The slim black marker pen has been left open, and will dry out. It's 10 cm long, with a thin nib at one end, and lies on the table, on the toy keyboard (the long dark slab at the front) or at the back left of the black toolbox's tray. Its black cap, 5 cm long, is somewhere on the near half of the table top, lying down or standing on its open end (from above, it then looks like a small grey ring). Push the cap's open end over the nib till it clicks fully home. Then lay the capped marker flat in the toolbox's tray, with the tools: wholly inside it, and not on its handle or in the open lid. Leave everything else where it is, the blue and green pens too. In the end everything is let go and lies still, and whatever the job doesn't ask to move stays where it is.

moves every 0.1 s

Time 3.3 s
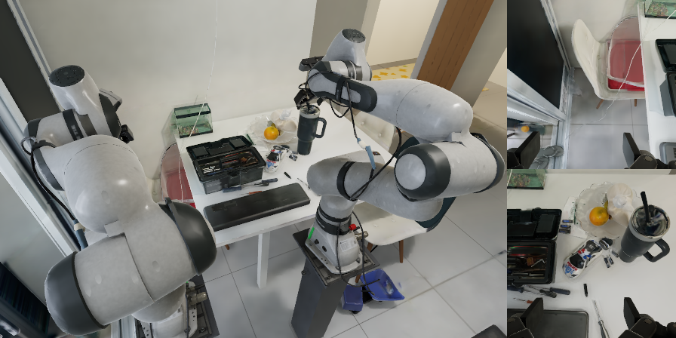C540 R560637503482587545593500537089e604591358 L392640435482588544593500538090e467590304

R498508502499500500460 L509504510499502500460
R496517504498499499460 L518508520499505499460
R492533508495498498460 L535516540497511499460
R489545513493498497466 L550522557496516498460
R487553517491497496476 L558528567494522497460
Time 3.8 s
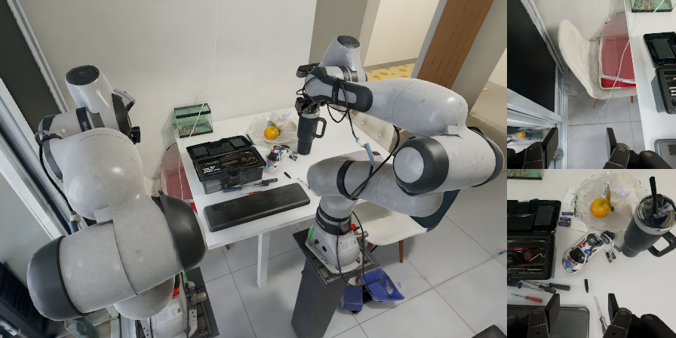C540 R559646504483590541593500538053e602588362 L401644444486589544596501528052e461585307

R486557518490496495485 L561530571492525496461
R487557518489495495494 L558530571490529497471
R488556518489495494500 L555529572489532497481
R490555518488495494500 L552529571488534499491
R491555518488494494500 L551530570488536499500
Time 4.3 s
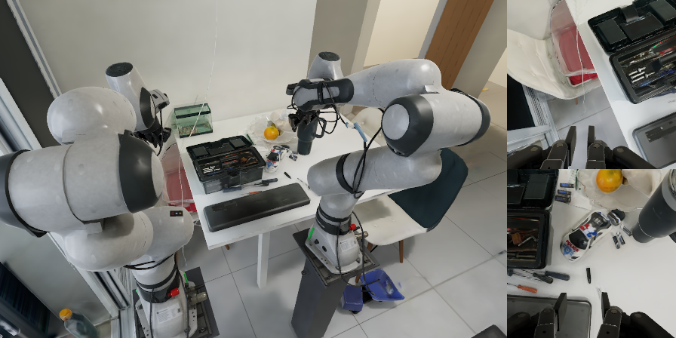C540 R555667507487595527591500541043e598574379 L422656465501594535600502491018e445569327

R492553518489494494500 L549532569488537500500
R492552519489494494500 L547533567488539501500
R492552519489495494500 L545535565488540502500
R492553519490495494500 L544536562487540503500
R493554519490495495500 L543538559487541505500
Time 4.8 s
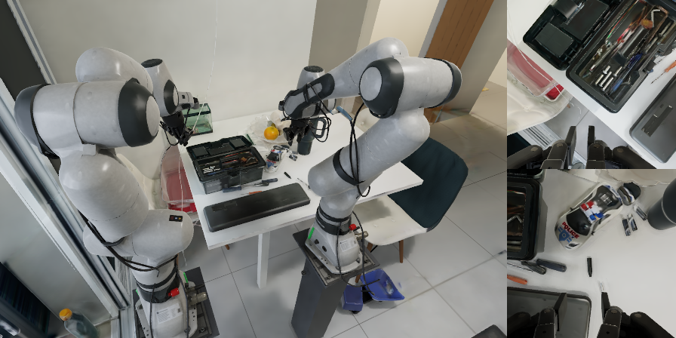C540 R553686509493599513589500546043e590565401 L440669485510598519584502446018e438563359

R493556519491495495500 L542540558488541506500
R493556518491496496500 L540543556489541508500
R493557517492497496500 L539546555490541510500
R493552517494497497500 L534545550491537510500
R494547516495497497500 L530543545493532509500
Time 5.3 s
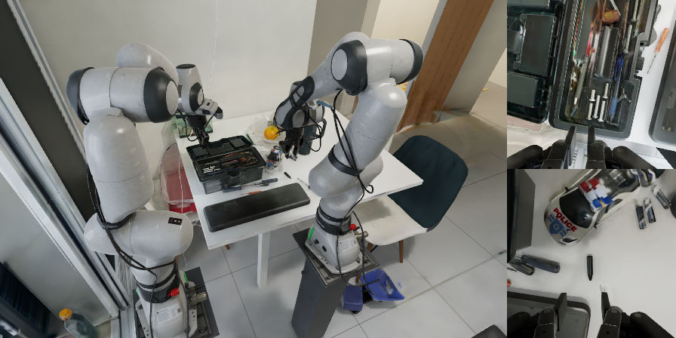C540 R551706510498600503587500549043e580563423 L455685501505600505549502413018e440569388

R495537515497498498500 L522535536494524507500
R496529514498498499500 L516528529495519505500
R497517513 L508515520497512503500
R497509511 L503504513498507502500
R497502510 L500497507498504502500
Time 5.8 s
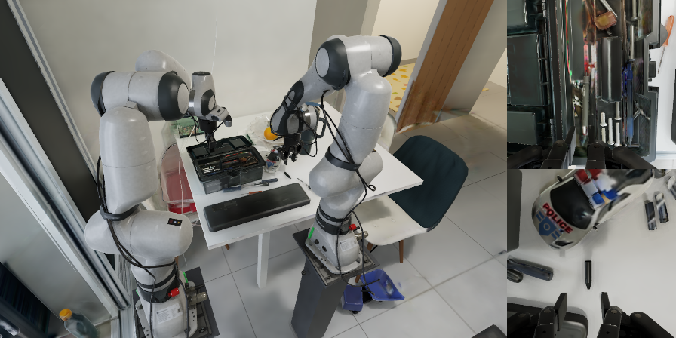C540 R551715512501600499587500550043e573565435 L460695509502600501534501406018e442576402

R497499509 L499494504498503502500
R497499508 L499494502498503502500
R497499507 L499496501498503502500
R498499506 L500497501499502501500
R499500504
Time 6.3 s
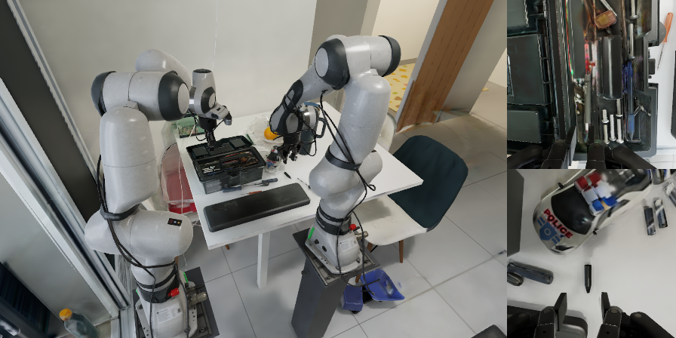C540 R550715514500600500586500551043e573565435 L460694510500600500532500405018e442576402

R499501502
hold
hold
hold
hold
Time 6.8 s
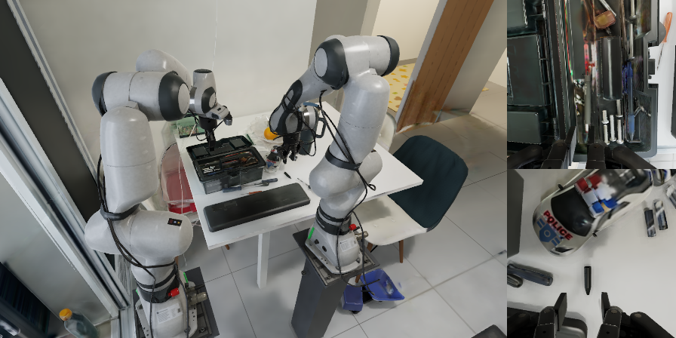C540 R550715514500600500586500551043e572565436 L460694510500600500531500405018e442577403

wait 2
L500514499
L500527499
R501513499 L500540498
R501527499 L500549499
R502539498 L499547499
R503545496 L499539499
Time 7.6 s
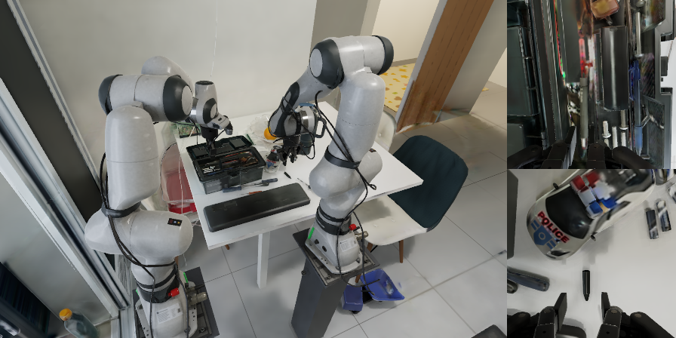C540 R550720515499600501587501550043e570567440 L460707509500600498530498405018e442580408

R502539495 L499527500
R500533495 L498518500
R498526497 L498512500
R497521500 L498509500
R498515501 L498506499
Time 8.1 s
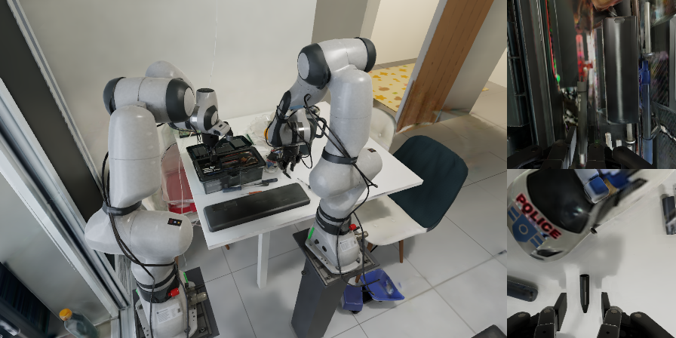C540 R551731513500600500586500550043e564571449 L460714510500600498530498405018e443583411

R499513501 L498506499
R499512501 L498506499
R499511501 L498506499
R499509501 L498505499
R499509501 L498505499
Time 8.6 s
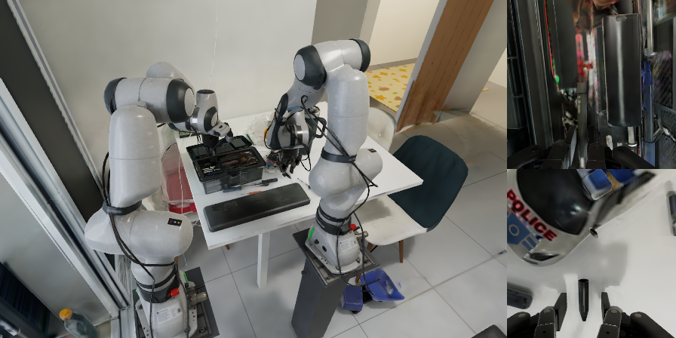C540 R551735513500600500586499551043e562573453 L460715510500600498530498405018e443584412

R499509500 L498506499
R499508500 L498506499
R499508500 L498506499
R498506500 L498504499
R498504500 L497503499
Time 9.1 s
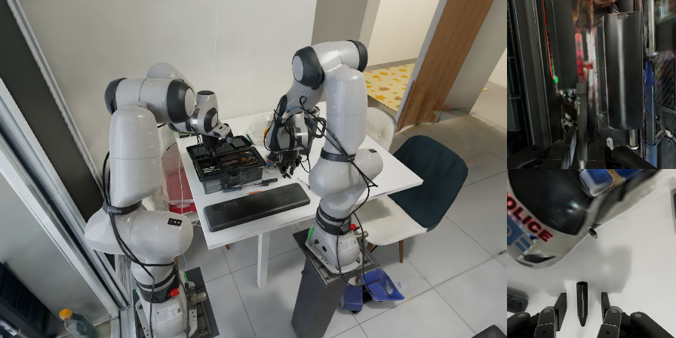C540 R551737513501600500586499551043e561575455 L460716510500600498530498405018e443584413

R498502500 L497503499
R498501500 L497503499
L497503498
L497502497
L497502497
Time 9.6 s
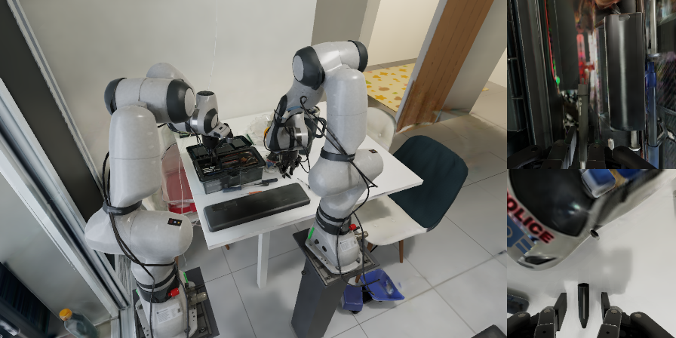C540 R551738513500600500586500551043e562575455 L460716510501600500530500405018e443584412

L497502497
L497502497
L497502497
L497502497
R500500500500499500460 L497502497499500501483
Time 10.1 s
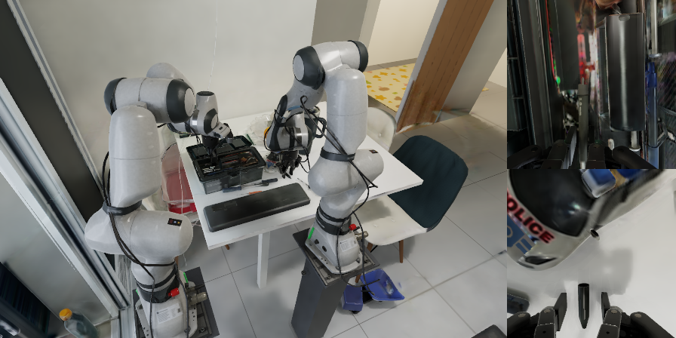C540 R550738513500600500586500551042e562575455 L460716510501600500530500405016e443584412

R500500500500499500460 L497502497499500501483
R500501499500499500460 L497502497499500501487
R500501497499500499469 L498499497500499500493
R499502496499500499479 L498499497500499500493
R499502496499500499487 L498499497500499500493
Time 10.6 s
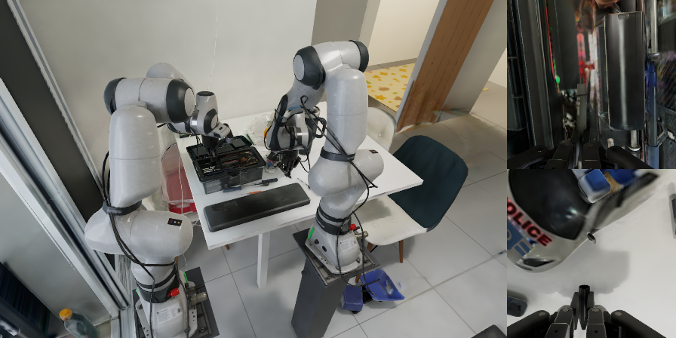C540 R551737514499600501586500551013e562575455 L460716510501600500530500405008e443584412

R499502496499500499487 L498499497
R499502496499500499488 L498499497
R499502496 L498499497
R499502496 L498499497
R499502496 L499499497
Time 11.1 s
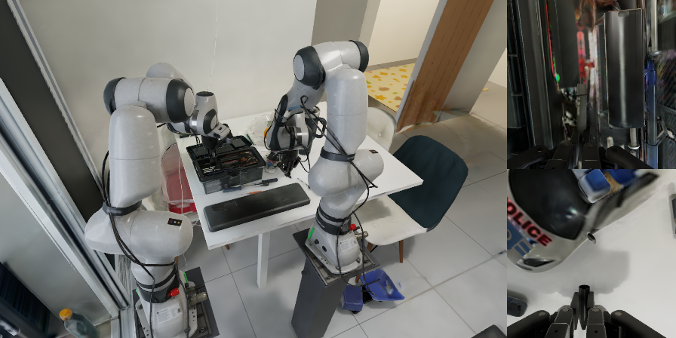C540 R551737514499600501586500551013e562575455 L460716510500600501531500405008e443583412

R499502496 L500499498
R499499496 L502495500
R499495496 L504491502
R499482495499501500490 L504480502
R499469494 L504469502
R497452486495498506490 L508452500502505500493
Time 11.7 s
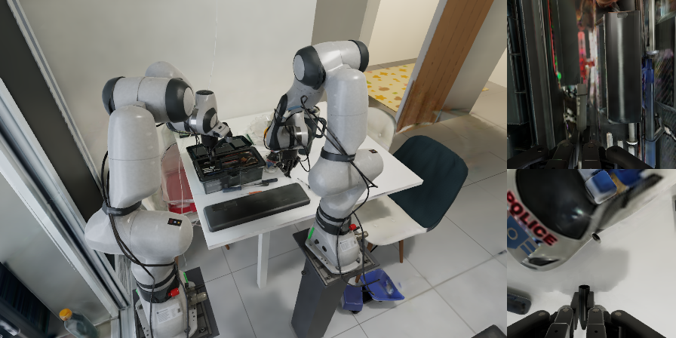C540 R550736514499600500586501552013e563574453 L459713510500600501531501405006e443582410

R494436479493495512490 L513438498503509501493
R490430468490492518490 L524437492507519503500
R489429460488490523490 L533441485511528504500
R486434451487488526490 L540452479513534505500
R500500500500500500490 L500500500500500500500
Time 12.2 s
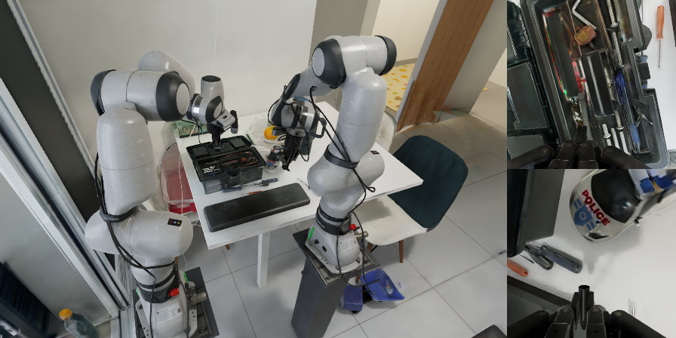C540 R545717505480597485578525558013e572566438 L468695508498599512511512401001e443574399

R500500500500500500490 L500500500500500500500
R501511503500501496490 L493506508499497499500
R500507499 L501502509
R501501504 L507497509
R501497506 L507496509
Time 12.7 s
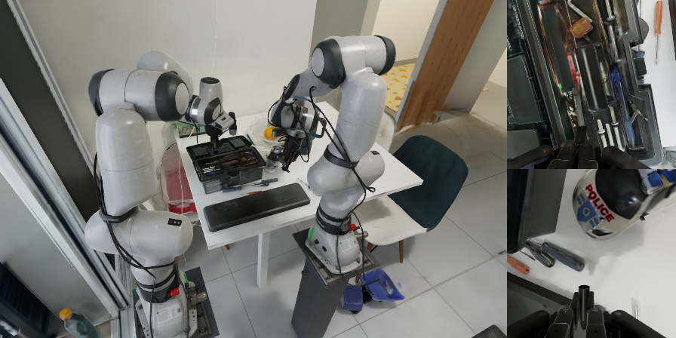C540 R545719504481597483577525558013e572566439 L465697507497599510514511402001e443573398

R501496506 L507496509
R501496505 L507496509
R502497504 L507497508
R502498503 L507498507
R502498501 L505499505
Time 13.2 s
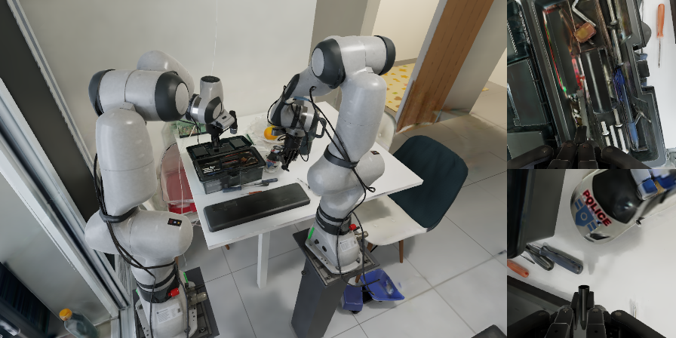C540 R545719505481597484578524557013e572566439 L466695508498599512513512402001e443573398

R502499500 L504501503
R502499500 L502502501
L501502500
hold
hold
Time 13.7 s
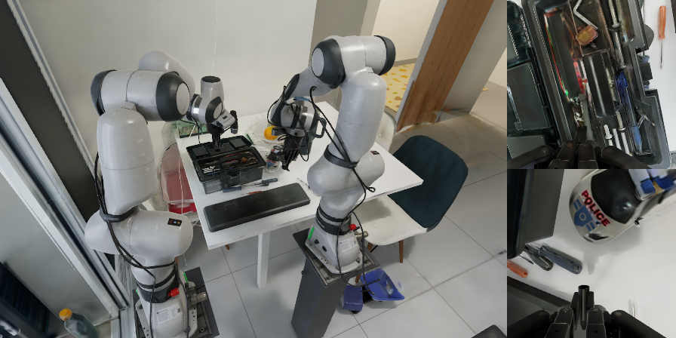C540 R545719506482597484578524557013e572566439 L467696509498599512512512401001e443574399

L500499498
L500498498
L499498498
L499499498
L499499498
L499499498
L499499498
L499498499
R500500498
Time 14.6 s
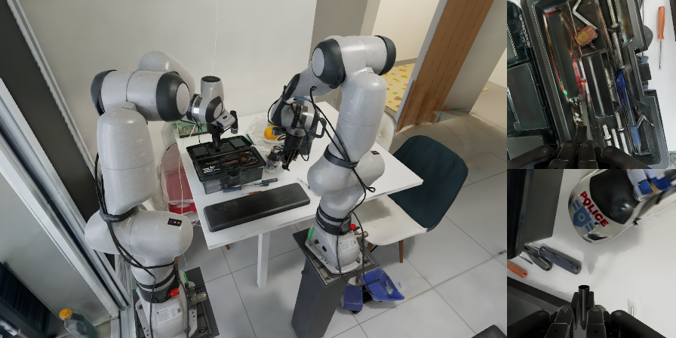C540 R545718506482597485579524557013e572566439 L467696509499599511512511401001e443574399

R500500498 L492507499497495500517
R500500498 L484517500493490499517
R500500498 L477525502491485498514
L473532506490482498500
L479528508493486499500
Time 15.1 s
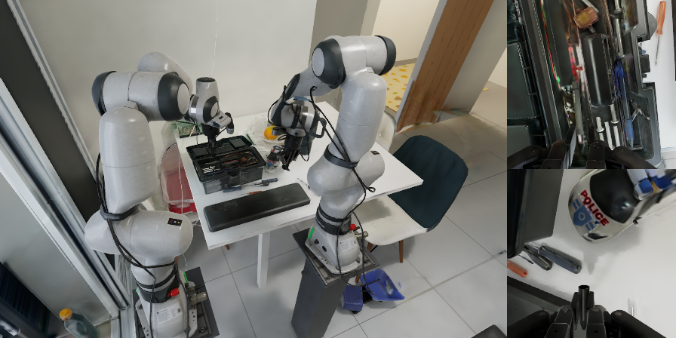C540 R545718506482597485579524557013e572566439 L461701507499600502522502403018e442576402

L488528509496490499500
L496527508498494500500
L500526506499495500500
L500524506500496500500
L500520507501496500500
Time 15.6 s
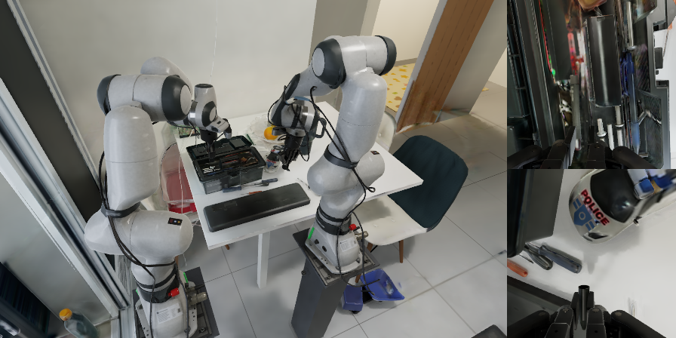C540 R545718505482597485579524557013e572566438 L459709507500600497526498404018e442580408

L499518508502496500500
L499516509503496500500
L499516509503496501500
L499515508503497501500
L498514507502497501500
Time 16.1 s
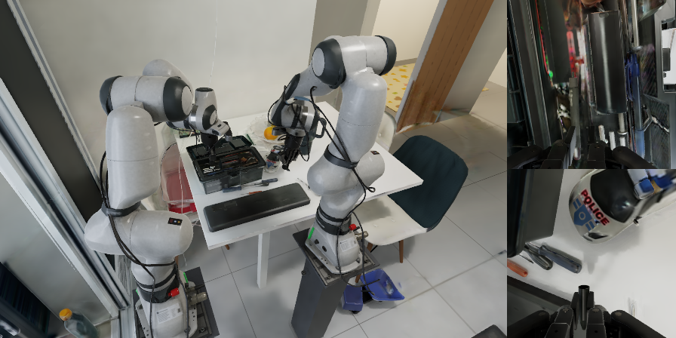C540 R545718505482597485579524557013e572566438 L460712507500600497527497404018e442581410

L498513507502497501500
L498512508502497501500
L498512507502497501500
L498513507502497501500
L498513507502497501500
L498513507502497501500
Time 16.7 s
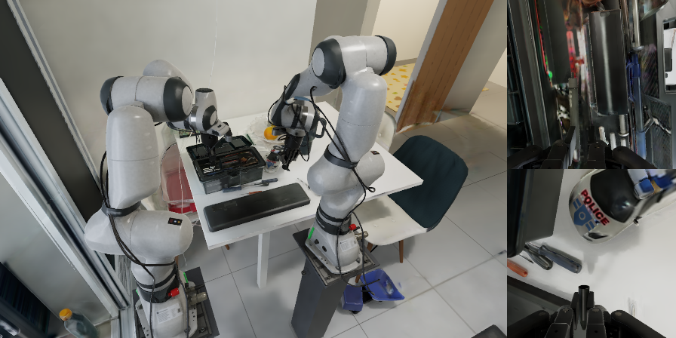C540 R545718505482597485579524557013e572566438 L460713508500600497527497404018e442582410

L498513507502497501500
L498513507502497501500
L498513506502498501500
L498512505
L498512504
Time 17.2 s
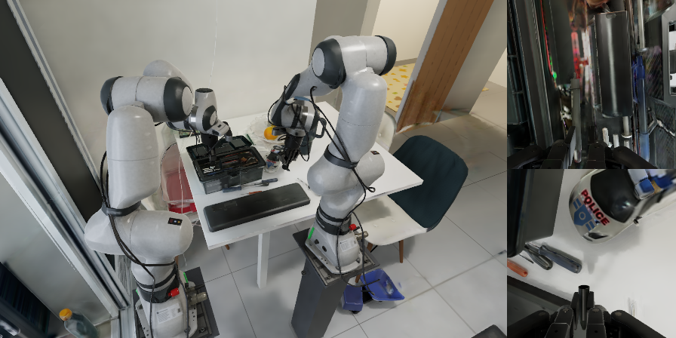C540 R545718505482597485578524557013e572566438 L460713509501600499528498404018e442582410

L498512503
L498512502
L498512502
L498512502
L498512502
L498505502
L498498503
L497498504
L497498505
L497498504
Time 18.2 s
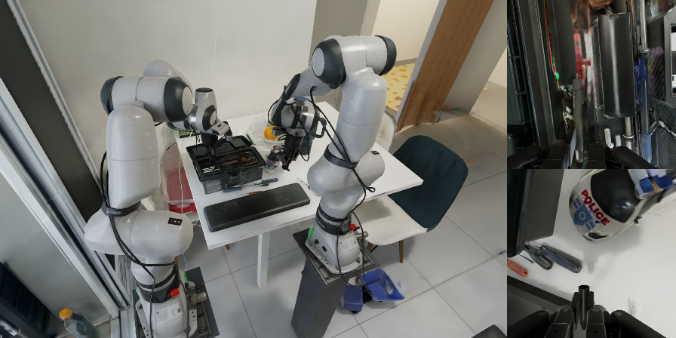C540 R545718505482597485578524557013e572566438 L460713509501600499528499404018e442582410

L497499503
L496500502
L496500502
L496500502
L496500502
L496500502
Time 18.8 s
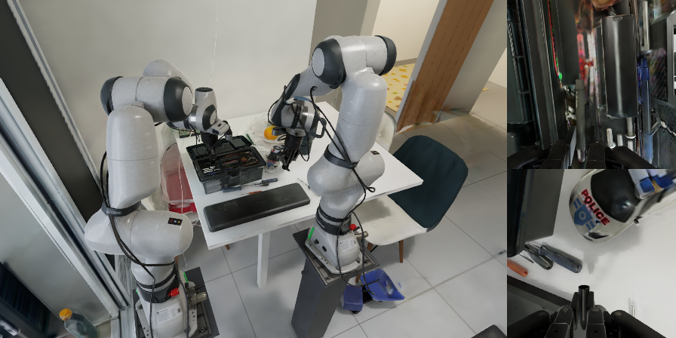C540 R545718505482597485578524557013e572566438 L459712510501600500529499404018e442582410

L497501501
hold
hold
hold
hold
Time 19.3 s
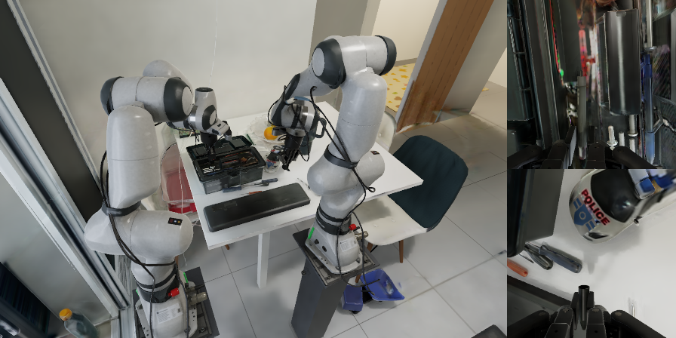C540 R545718505482597485578524557013e572566438 L458712510499600499529500404018e442582411

hold
L501502499
L502505498
L502507498
L502509499
L502508500
L502507501
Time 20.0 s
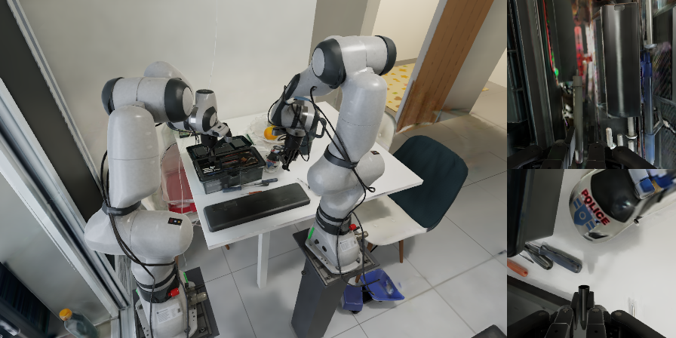C540 R545718505482597485578524557013e572566438 L458715509499600498529498404018e442583412

L502505502
L502504503
L502502503
L502501503
L502501503
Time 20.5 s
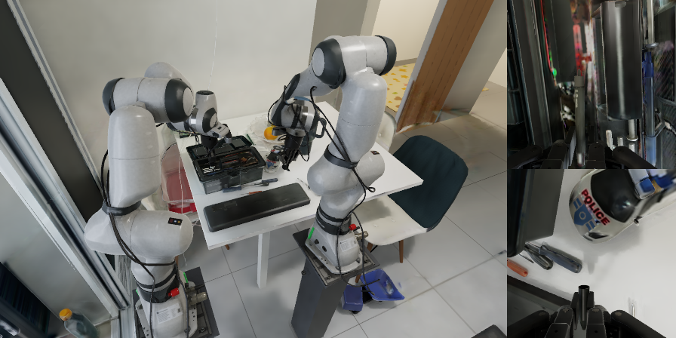C540 R545718505482597485578524557013e572566438 L458716509499600498529498404018e442584412

L502501503
L502501501
hold
hold
hold
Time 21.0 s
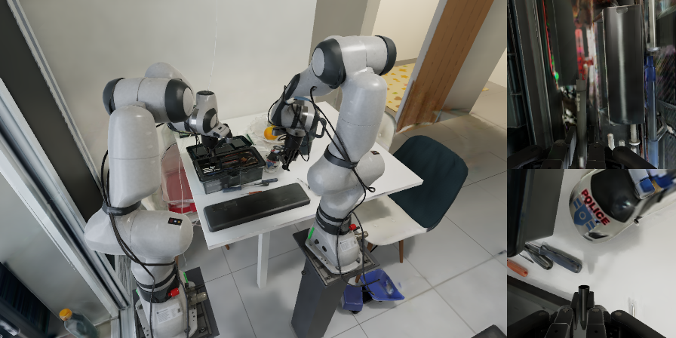C540 R545718505482597485578524557013e572566438 L459716510500600499529499404018e442584412

hold
hold
L498499500
L498499500
L498499500500499500483
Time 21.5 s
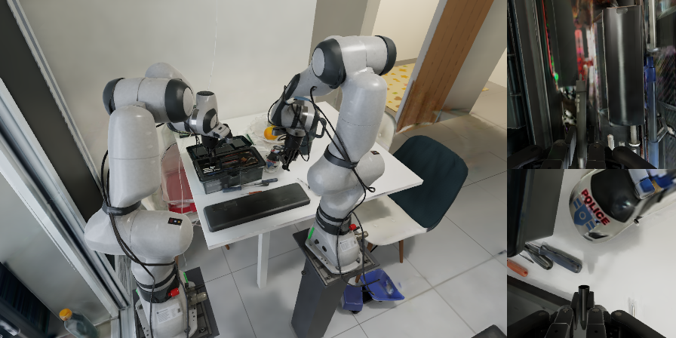C540 R545718505482597485578524557013e572566438 L459716510500600499529499404016e442584412

L498499500500499500483
L498499499500499500486
L500500497499500500493
L502500496499500500493
L503500496499500500493
L503500497
L503500497
L502500497
L502500497
L502500497
L501500497
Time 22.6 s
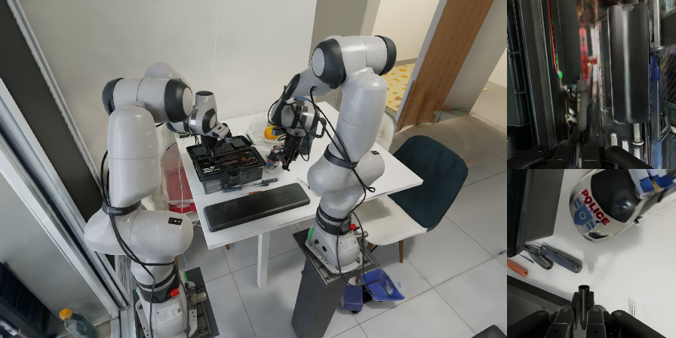C540 R545718505482597485578524557013e572566438 L459716510500600500530500405008e442584412

L501500497
L500500497
L500500497
L499500498
L499500498
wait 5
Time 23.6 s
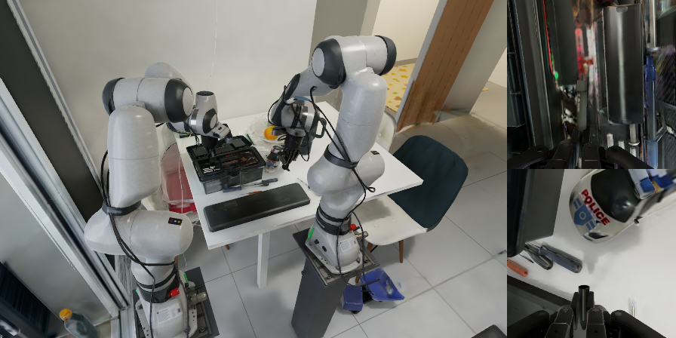C540 R545718505482597485578524557013e572566438 L459716509500600499530499405008e442583412

hold
L499497501
L499495501
L499491501
L500488502
L500488503
L500489504
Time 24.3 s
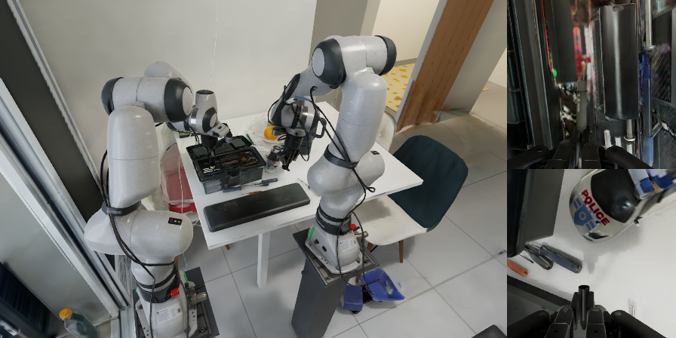C540 R545718505482597485578524557013e572566438 L459715509499600498530499405008e442583411

L500492504
L500494504
L501495504
L501495504
L500496504
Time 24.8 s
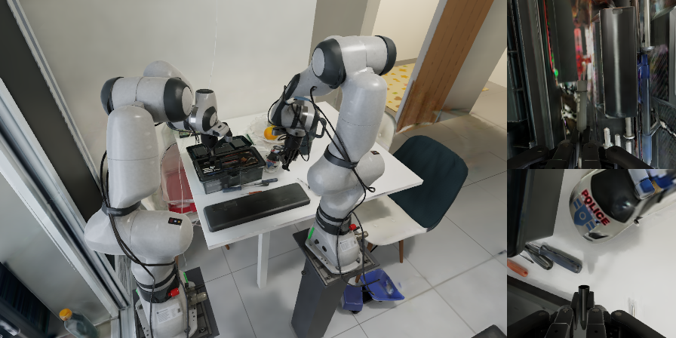C540 R545718505482597485578524557013e572566438 L459714509500600499530499405008e442582411

L500497503
L500498503
L500500502
hold
hold
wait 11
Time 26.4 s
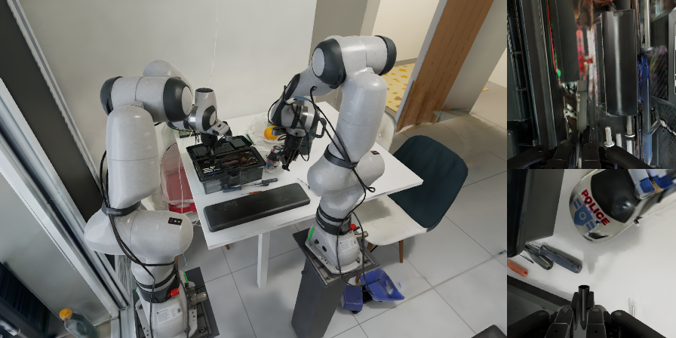C540 R545718505482597485578524557013e572566438 L459713509500600499530499405008e442582410

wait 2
R500498500 L500496500
R500495500 L499492499
R499485500500499501490 L499479499
R499476500499498501490 L500467499
R497464499496494502490 L508454501507505499493
R497455498493490502490 L517445501513510498493
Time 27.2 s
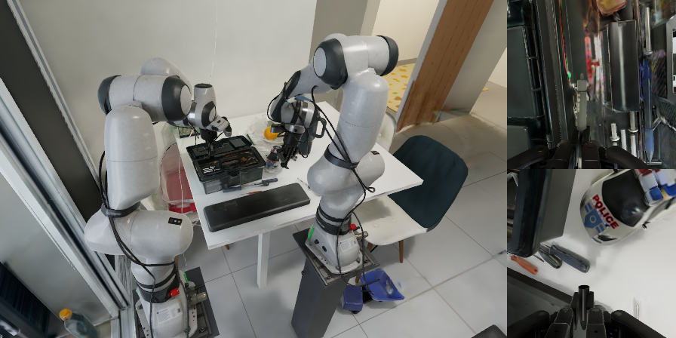C540 R543713505480596480576528559013e573565437 L460706512501600504528503404008e441580408

R496451499490486502490 L527451501519515496493
R496451500488483503490 L533462497523517495493
R494457501487480503490 L535477494525518495493
R493462502485478504490 L535487492525518495493
R490470503484476503490 L537494492525518495493
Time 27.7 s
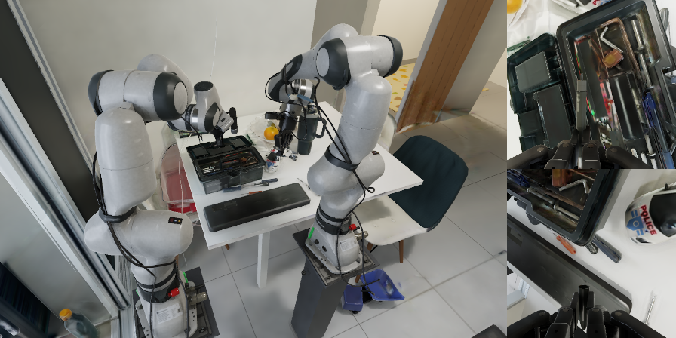C540 R537696503481590460560543568013e573565436 L473695518512594533508532406008e442574399

R486476506483475503490 L538496493524518496493
R479484509482475503490 L541498493524517496493
R473489511482474503490 L544499494523517496493
R473497513485478502490 L543502494519514496493
R475503515489483501490 L540504494515512497493
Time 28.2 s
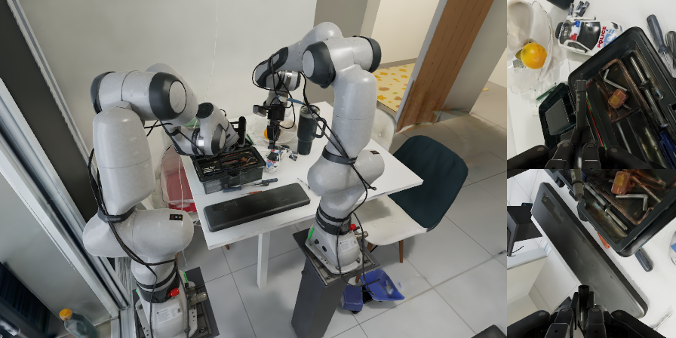C540 R527688503489578438537561571013e566570448 L488694517526579555493559419008e441575401

R482507514493489499490 L532503494509508498493
R489507513496493499490 L526501494505505499493
R497504510499496499490 L518499495503503500493
R502501508 L513497495
R505499506 L508497496
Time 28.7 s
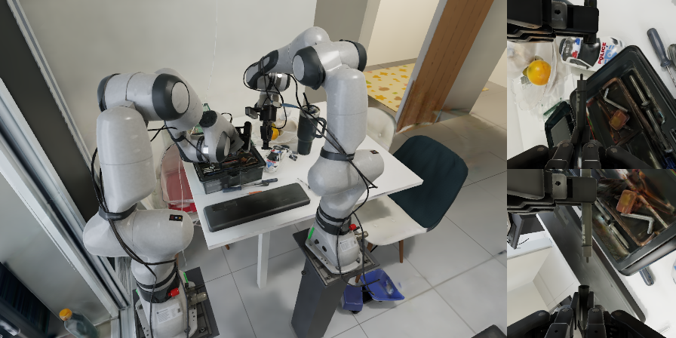C540 R521690505493575434532564570013e561575456 L495695517530575559490563423008e442577404

R506498504 L505498496
R506498504 L504499497
R507499503 L504499496
R506500502 L504499496
R505500501 L503499496
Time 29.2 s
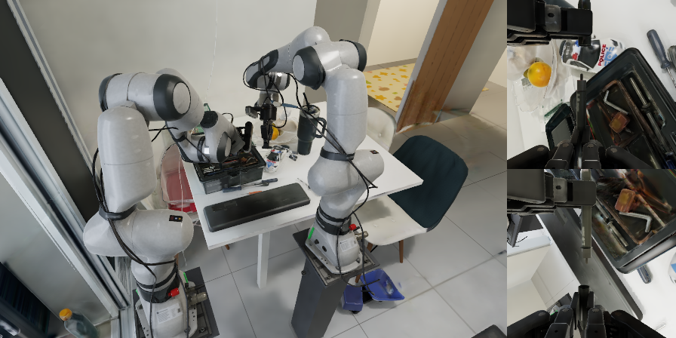C540 R522690506495575435531564571013e561575456 L496695516530575559489564424008e443577404

R503500501 L501499497
L499499498
L498498498
L498498499
L499498499
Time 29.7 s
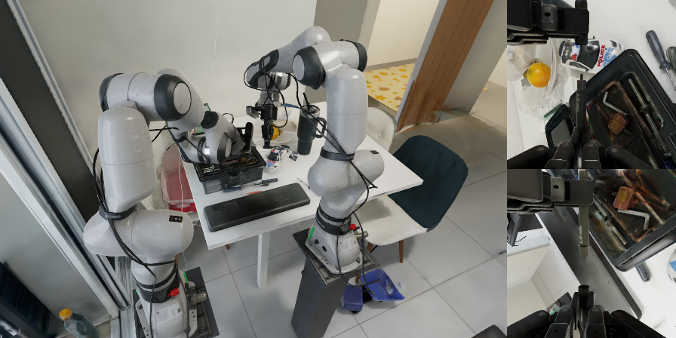C540 R523690506495575435531564571013e562575456 L496695516530575559489564424008e443577404

L499498499
hold
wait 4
R497500500
R494500501501501501490
R484501504
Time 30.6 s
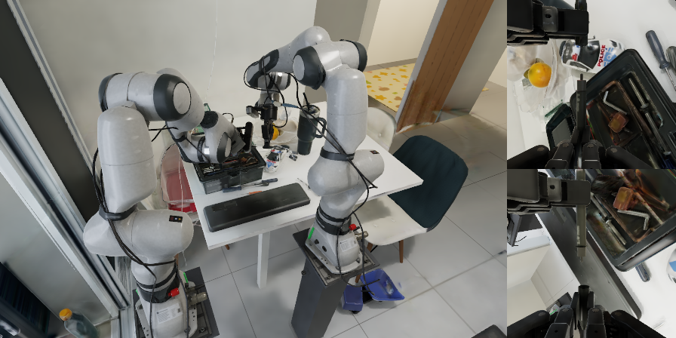C540 R523689507495576435531563571013e562576456 L496694516530575559489564424008e443577403

R475503506
R472504506
R473506506
R476506506 L502501499
R477505505500503501490 L504501499
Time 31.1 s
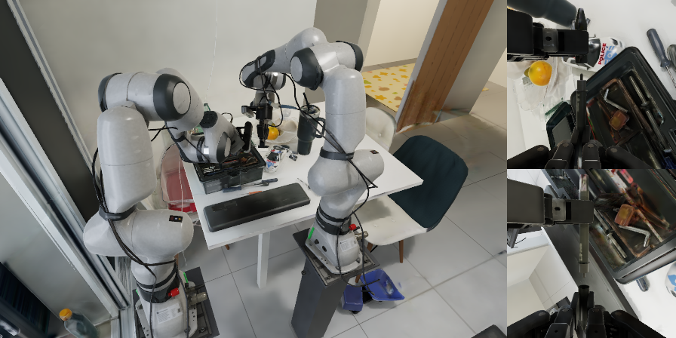C540 R517690508495576435529563572013e560577458 L495694516530575559490564424008e443577403

R479504505500503500490 L504501499
R480504505500503500490 L504501499
R480504505 L507500498
R480504505 L509500498
R477504506 L514499496
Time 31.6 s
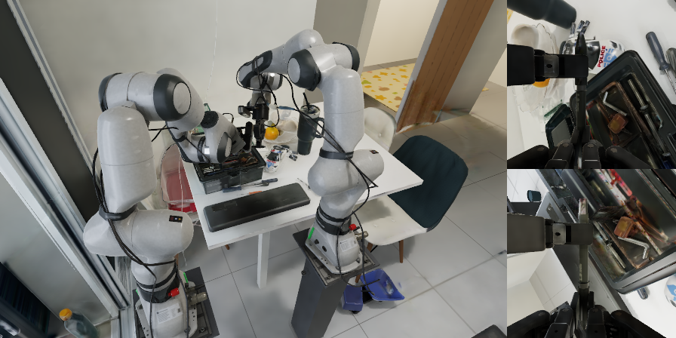C540 R514691509495576435529563571013e558579460 L496694515530575559490564424008e444577403

R475504506 L516498496
R472504508 L519497495
R468504509 L525495494
R465504509501503500490 L530494493
R463504510502504500490 L534493492500503500493
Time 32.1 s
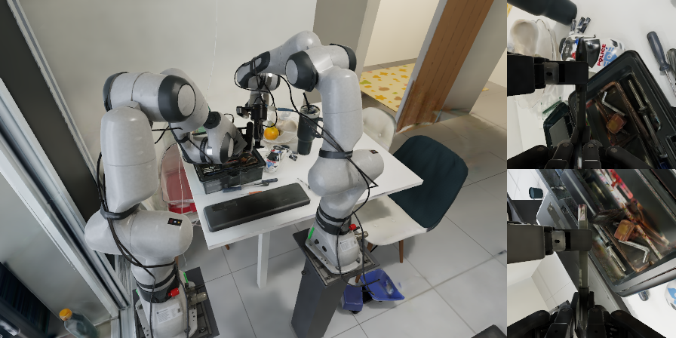C540 R512691510496574433529565571013e557580462 L496695515527576559493563423008e446577402

R463504510502504501490 L533493492500504500493
R464504510503505501490 L533493493501505499493
R474503507503505501490 L525494496501506499493
R484501504503505502490 L515496498501506499493
R493500502504505502490 L506497501501506499493
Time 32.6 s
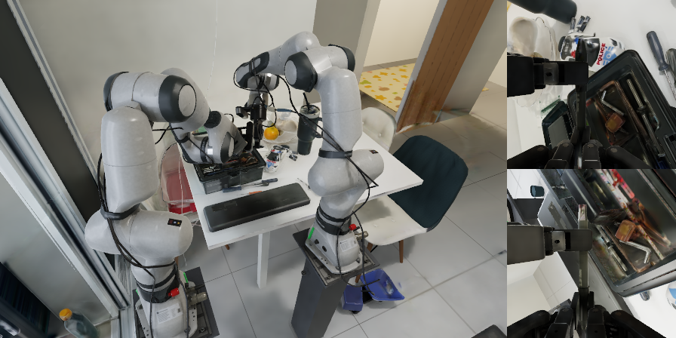C540 R512691509497574432529565570013e557581462 L496695515527576559493563422008e446576402

R502499499504505502490 L497499504502505500493
R502499499504505502490 L497500504502504500493
R503500499503505501490 L497501503501503500493
R503501498503504501490 L498502503
R502502499503504501490 L497503502
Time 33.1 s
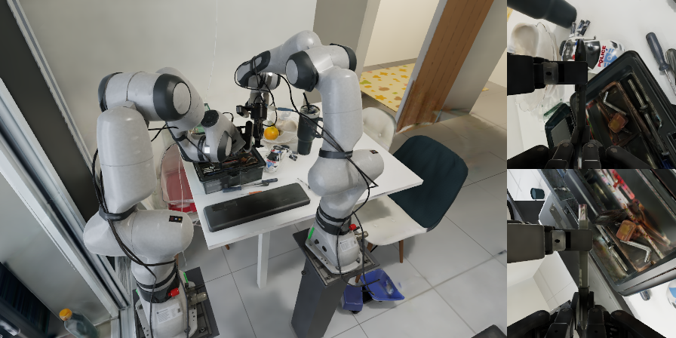C540 R512690510496574433529565570013e557580462 L496694515530576558491563423008e443576403

R502503499503504501490 L496504502
R502503499503504501490 L496504503
R502502499503503500490 L496503503
R503500500502502500490 L497502503
R503499500 L497501503
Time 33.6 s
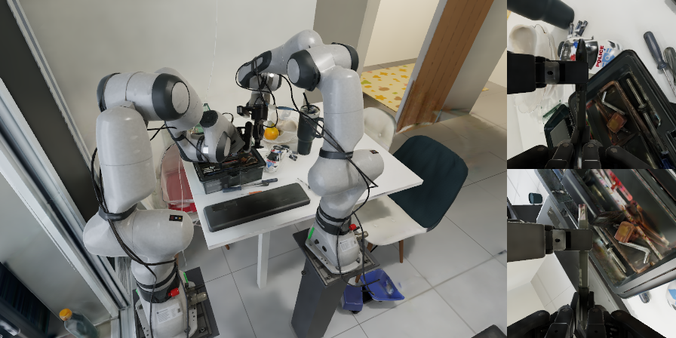C540 R512691509493576435530564571013e558579460 L496694515530576558489563423008e443577403

R503499500 L497501503
R502499500 L496501502
L496502502
L495501502
L495501502
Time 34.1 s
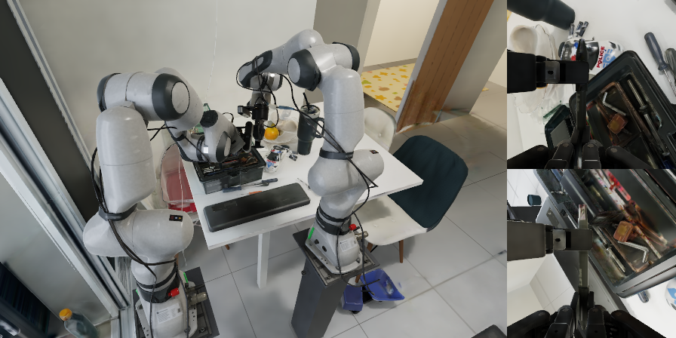C540 R512691509493576436530563571013e559578459 L496694515530576558489563423008e442577403

R501500500500500500532 L497500500
R500500499500500500532 L499498499500500501493
R504491505500500500531 L499498499
R506483509500499501522 L502497498
R518469515500498501514 L496497498497498501493
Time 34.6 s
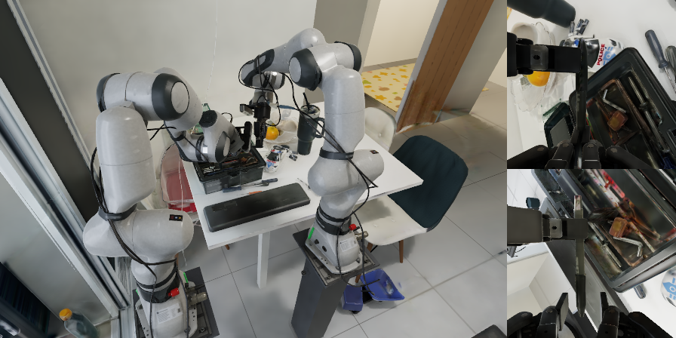C540 R515689511491577437532562571042e560577459 L495695516530576558490563423008e442577403

R530456519499498500505 L488497498493495502493
R534456518498497500500 L474496496486489503493
R532461514498497501500 L464492496480484504493
R523474508498496501500 L461487494477480505493
R515484503498495501500 L463484491476479504493
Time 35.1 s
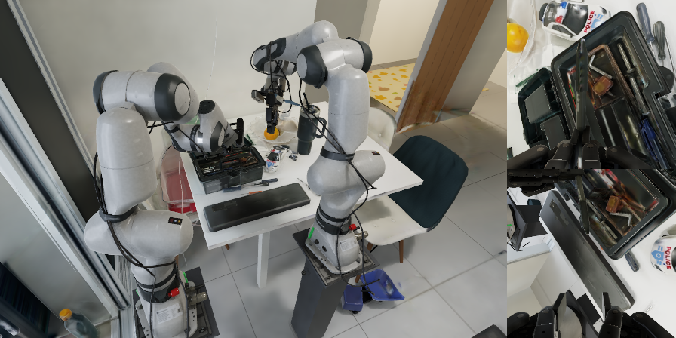C540 R527676517489577437533562571045e565575456 L480698514517588544500544410008e443574399

R505492501498495500500 L465485490476478504493
R500496500498495500500 L464489489475479504493
R497498500498495500500 L462495490475479504493
R497498500498495500500 L462499491475479504493
R497498500498495500500 L469504494477481504493
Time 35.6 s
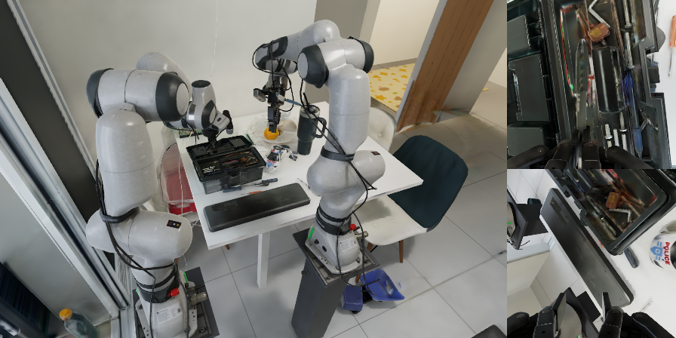C540 R529675517490577437533562571045e565574456 L462697508504599515526514404008e443573397

R497498500498495500500 L477508498479483504493
R496499501498496500500 L489512502486489503493
R496500502499497500500 L498513506491494502493
R496502502 L505509506496497501493
R498503502 L508503506
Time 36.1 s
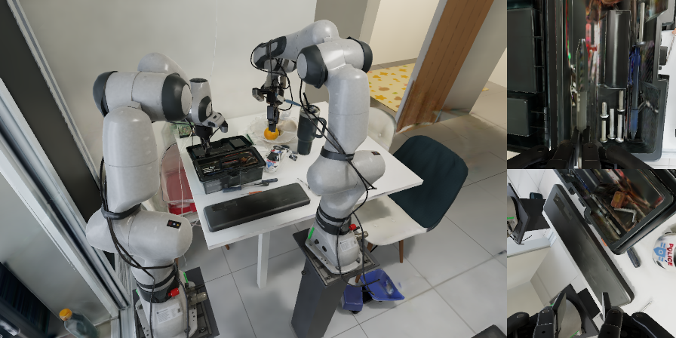C540 R528674516492576436530563572045e565575456 L455702507500600500538500408008e443576403

R499503502 L509498505
L509494505
L509494504
L509494504
R501498499 L509495503
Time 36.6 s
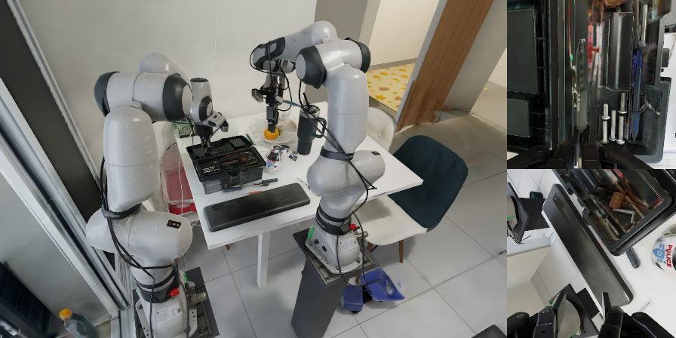C540 R528675517492576436530563571045e564576458 L455701508500600500539500408008e443577403

R501498499 L508497502
R501499499 L505499501
R501499499 L502501500
R501499499
R501499499 L499502500
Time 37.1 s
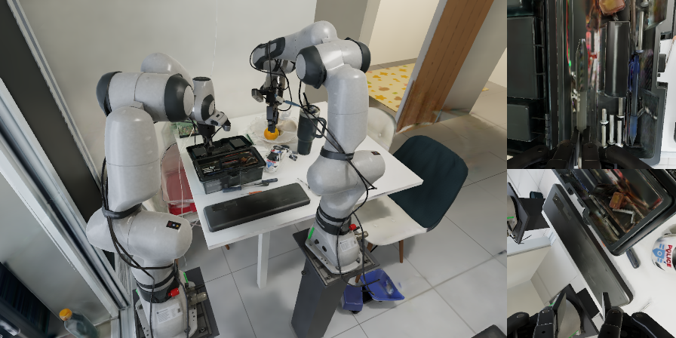C540 R528675517492576436530563571045e564576458 L457701508499600500538500407008e444577404

R501499499
R501499499
R501499499
R501499499
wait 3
R500500498
R500501498
R500501498
R500501498
hold
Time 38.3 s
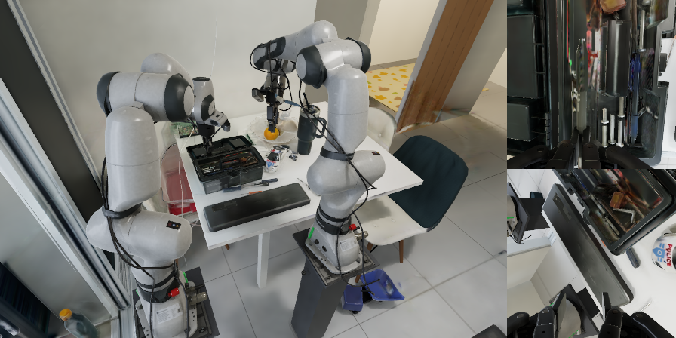C540 R528675517492576436530563571045e564575457 L457701508499600500538500408008e444577404

hold
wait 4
L501510500
L500519501
L500520501
L500524500
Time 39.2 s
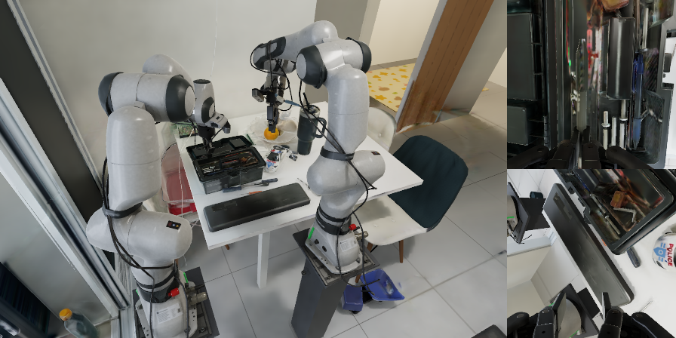C540 R528675516492576436530563571045e564575457 L457704508499600499538500408008e444578405

L500523500
L500521499
L500519499
L500516499
L500514498
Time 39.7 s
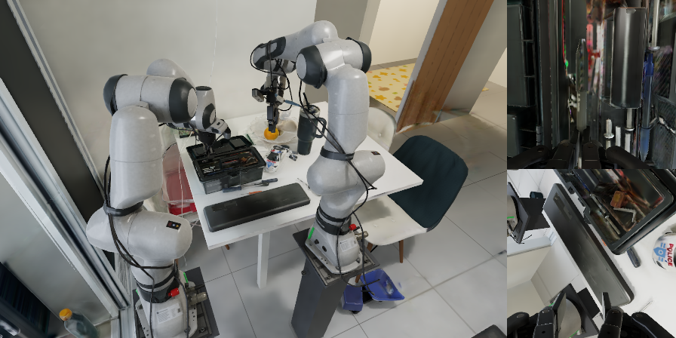C540 R528675516492576436530563571045e564575457 L457711509499600499538500408008e445581409

L500511498
L500510498
L500510498
L500508498
L500508498
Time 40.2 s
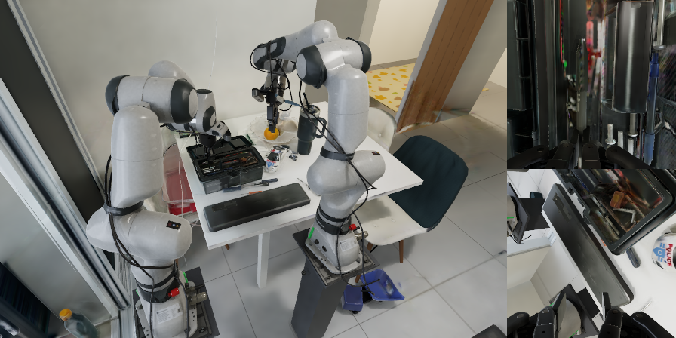C540 R528675517492576436530563571045e564575457 L457714509499600499538500408008e445582410

L500507498
L500505498
L500504498
L500503498500500499514
L500502498500500499510
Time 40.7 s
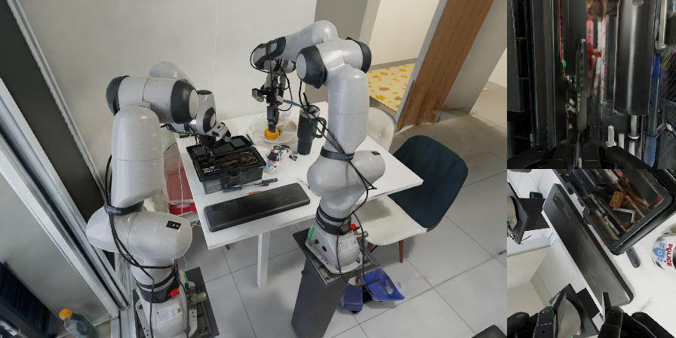C540 R528675517492576436530563571045e564575457 L457715509499600499538500408013e445582410

L500502498500500499510
L500502498
L499501498
L499501498
hold
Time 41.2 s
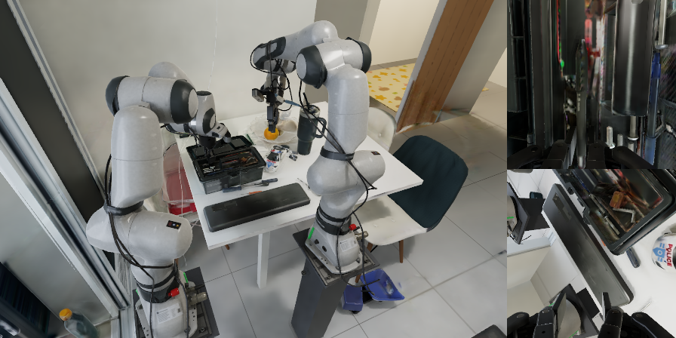C540 R528675517492576436530563571045e564575457 L457716508500600499539499408018e445583410

hold
hold
hold
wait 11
L500494500
L500489500
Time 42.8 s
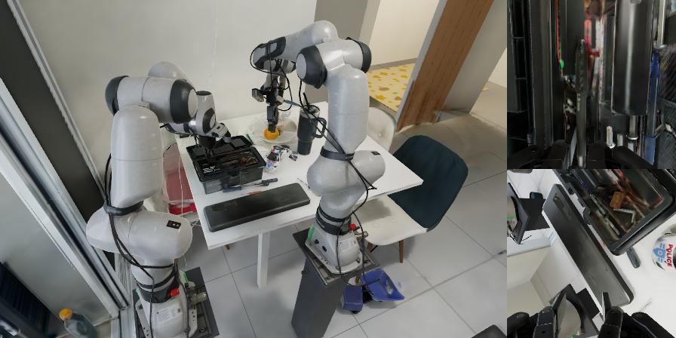C540 R528675517492576436530563571045e564575457 L457715509500600500538500408018e445582410

L500481499
L499474498
L499465496
L499458495
L499453495
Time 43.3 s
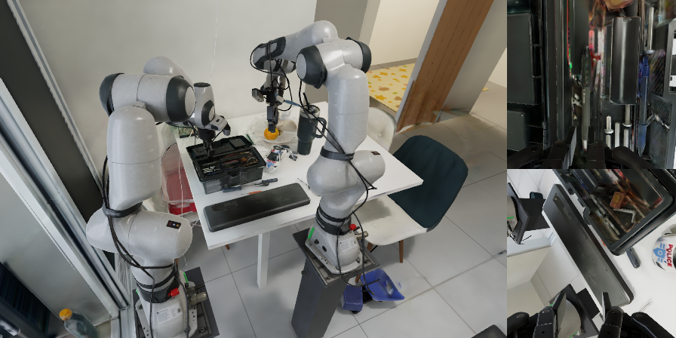C540 R528675517492576436530563571045e564575457 L457705509500600501538501408018e444579406

L499451496
L499457497
L499464499
L499478499
L500490500
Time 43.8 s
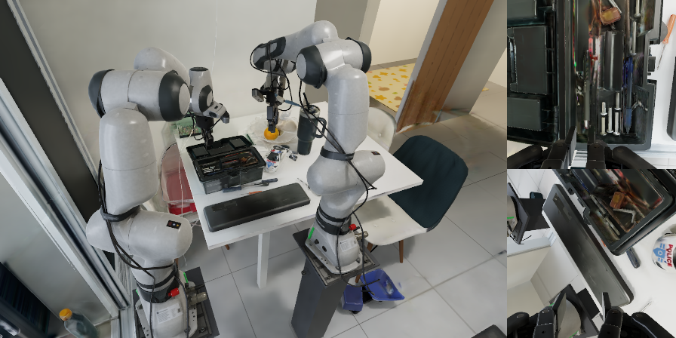C540 R528675517492576436530563571045e564575457 L457690508500600502538501407018e443574399

L500497500
hold
hold
hold
L499501502
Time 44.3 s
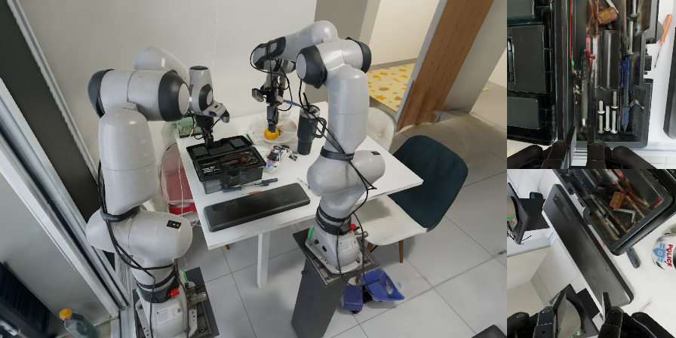C540 R528675517492576436530563571045e564575457 L457690507500600500538500407018e443574399

L499501504
L499502504
L500503503
L500503502
hold
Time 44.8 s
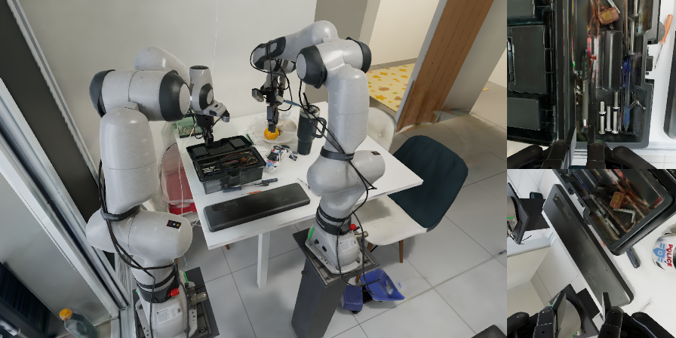C540 R528675517492576436530563571045e564575457 L457690508500600499538499407018e443575400

hold
hold
L499498500
hold
hold
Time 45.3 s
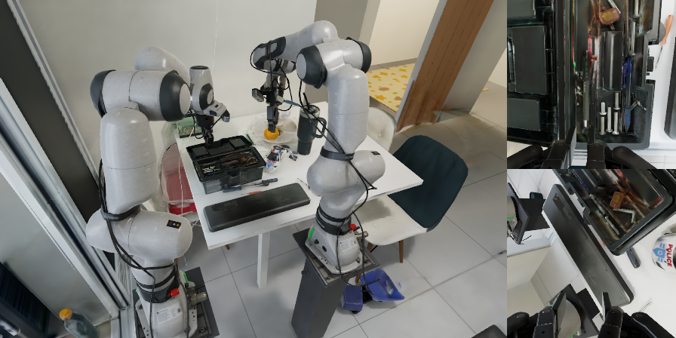C540 R528675517492576436530563571045e564575457 L457690509500600499538499407018e443575400

hold
hold
hold
hold
hold
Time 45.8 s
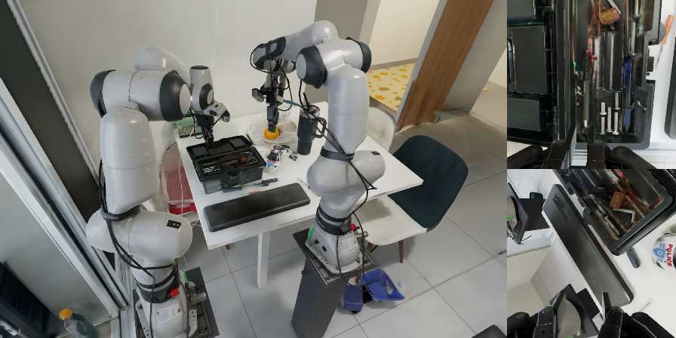C540 R528675517492576436530563571045e564575457 L457690509500600499538499407018e443575400

hold
hold
hold
hold
hold
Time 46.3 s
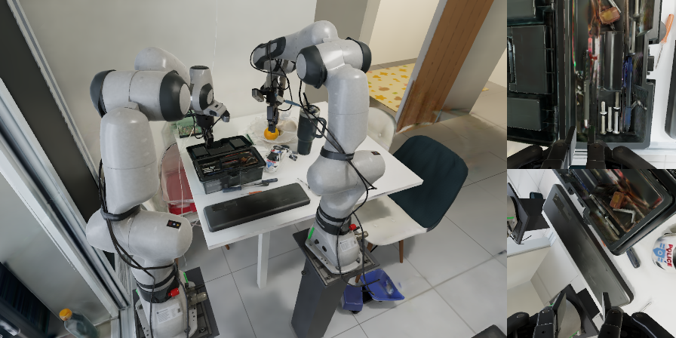C540 R528675517492576436530563571045e564575457 L457690509500600499538499407018e443575400

done
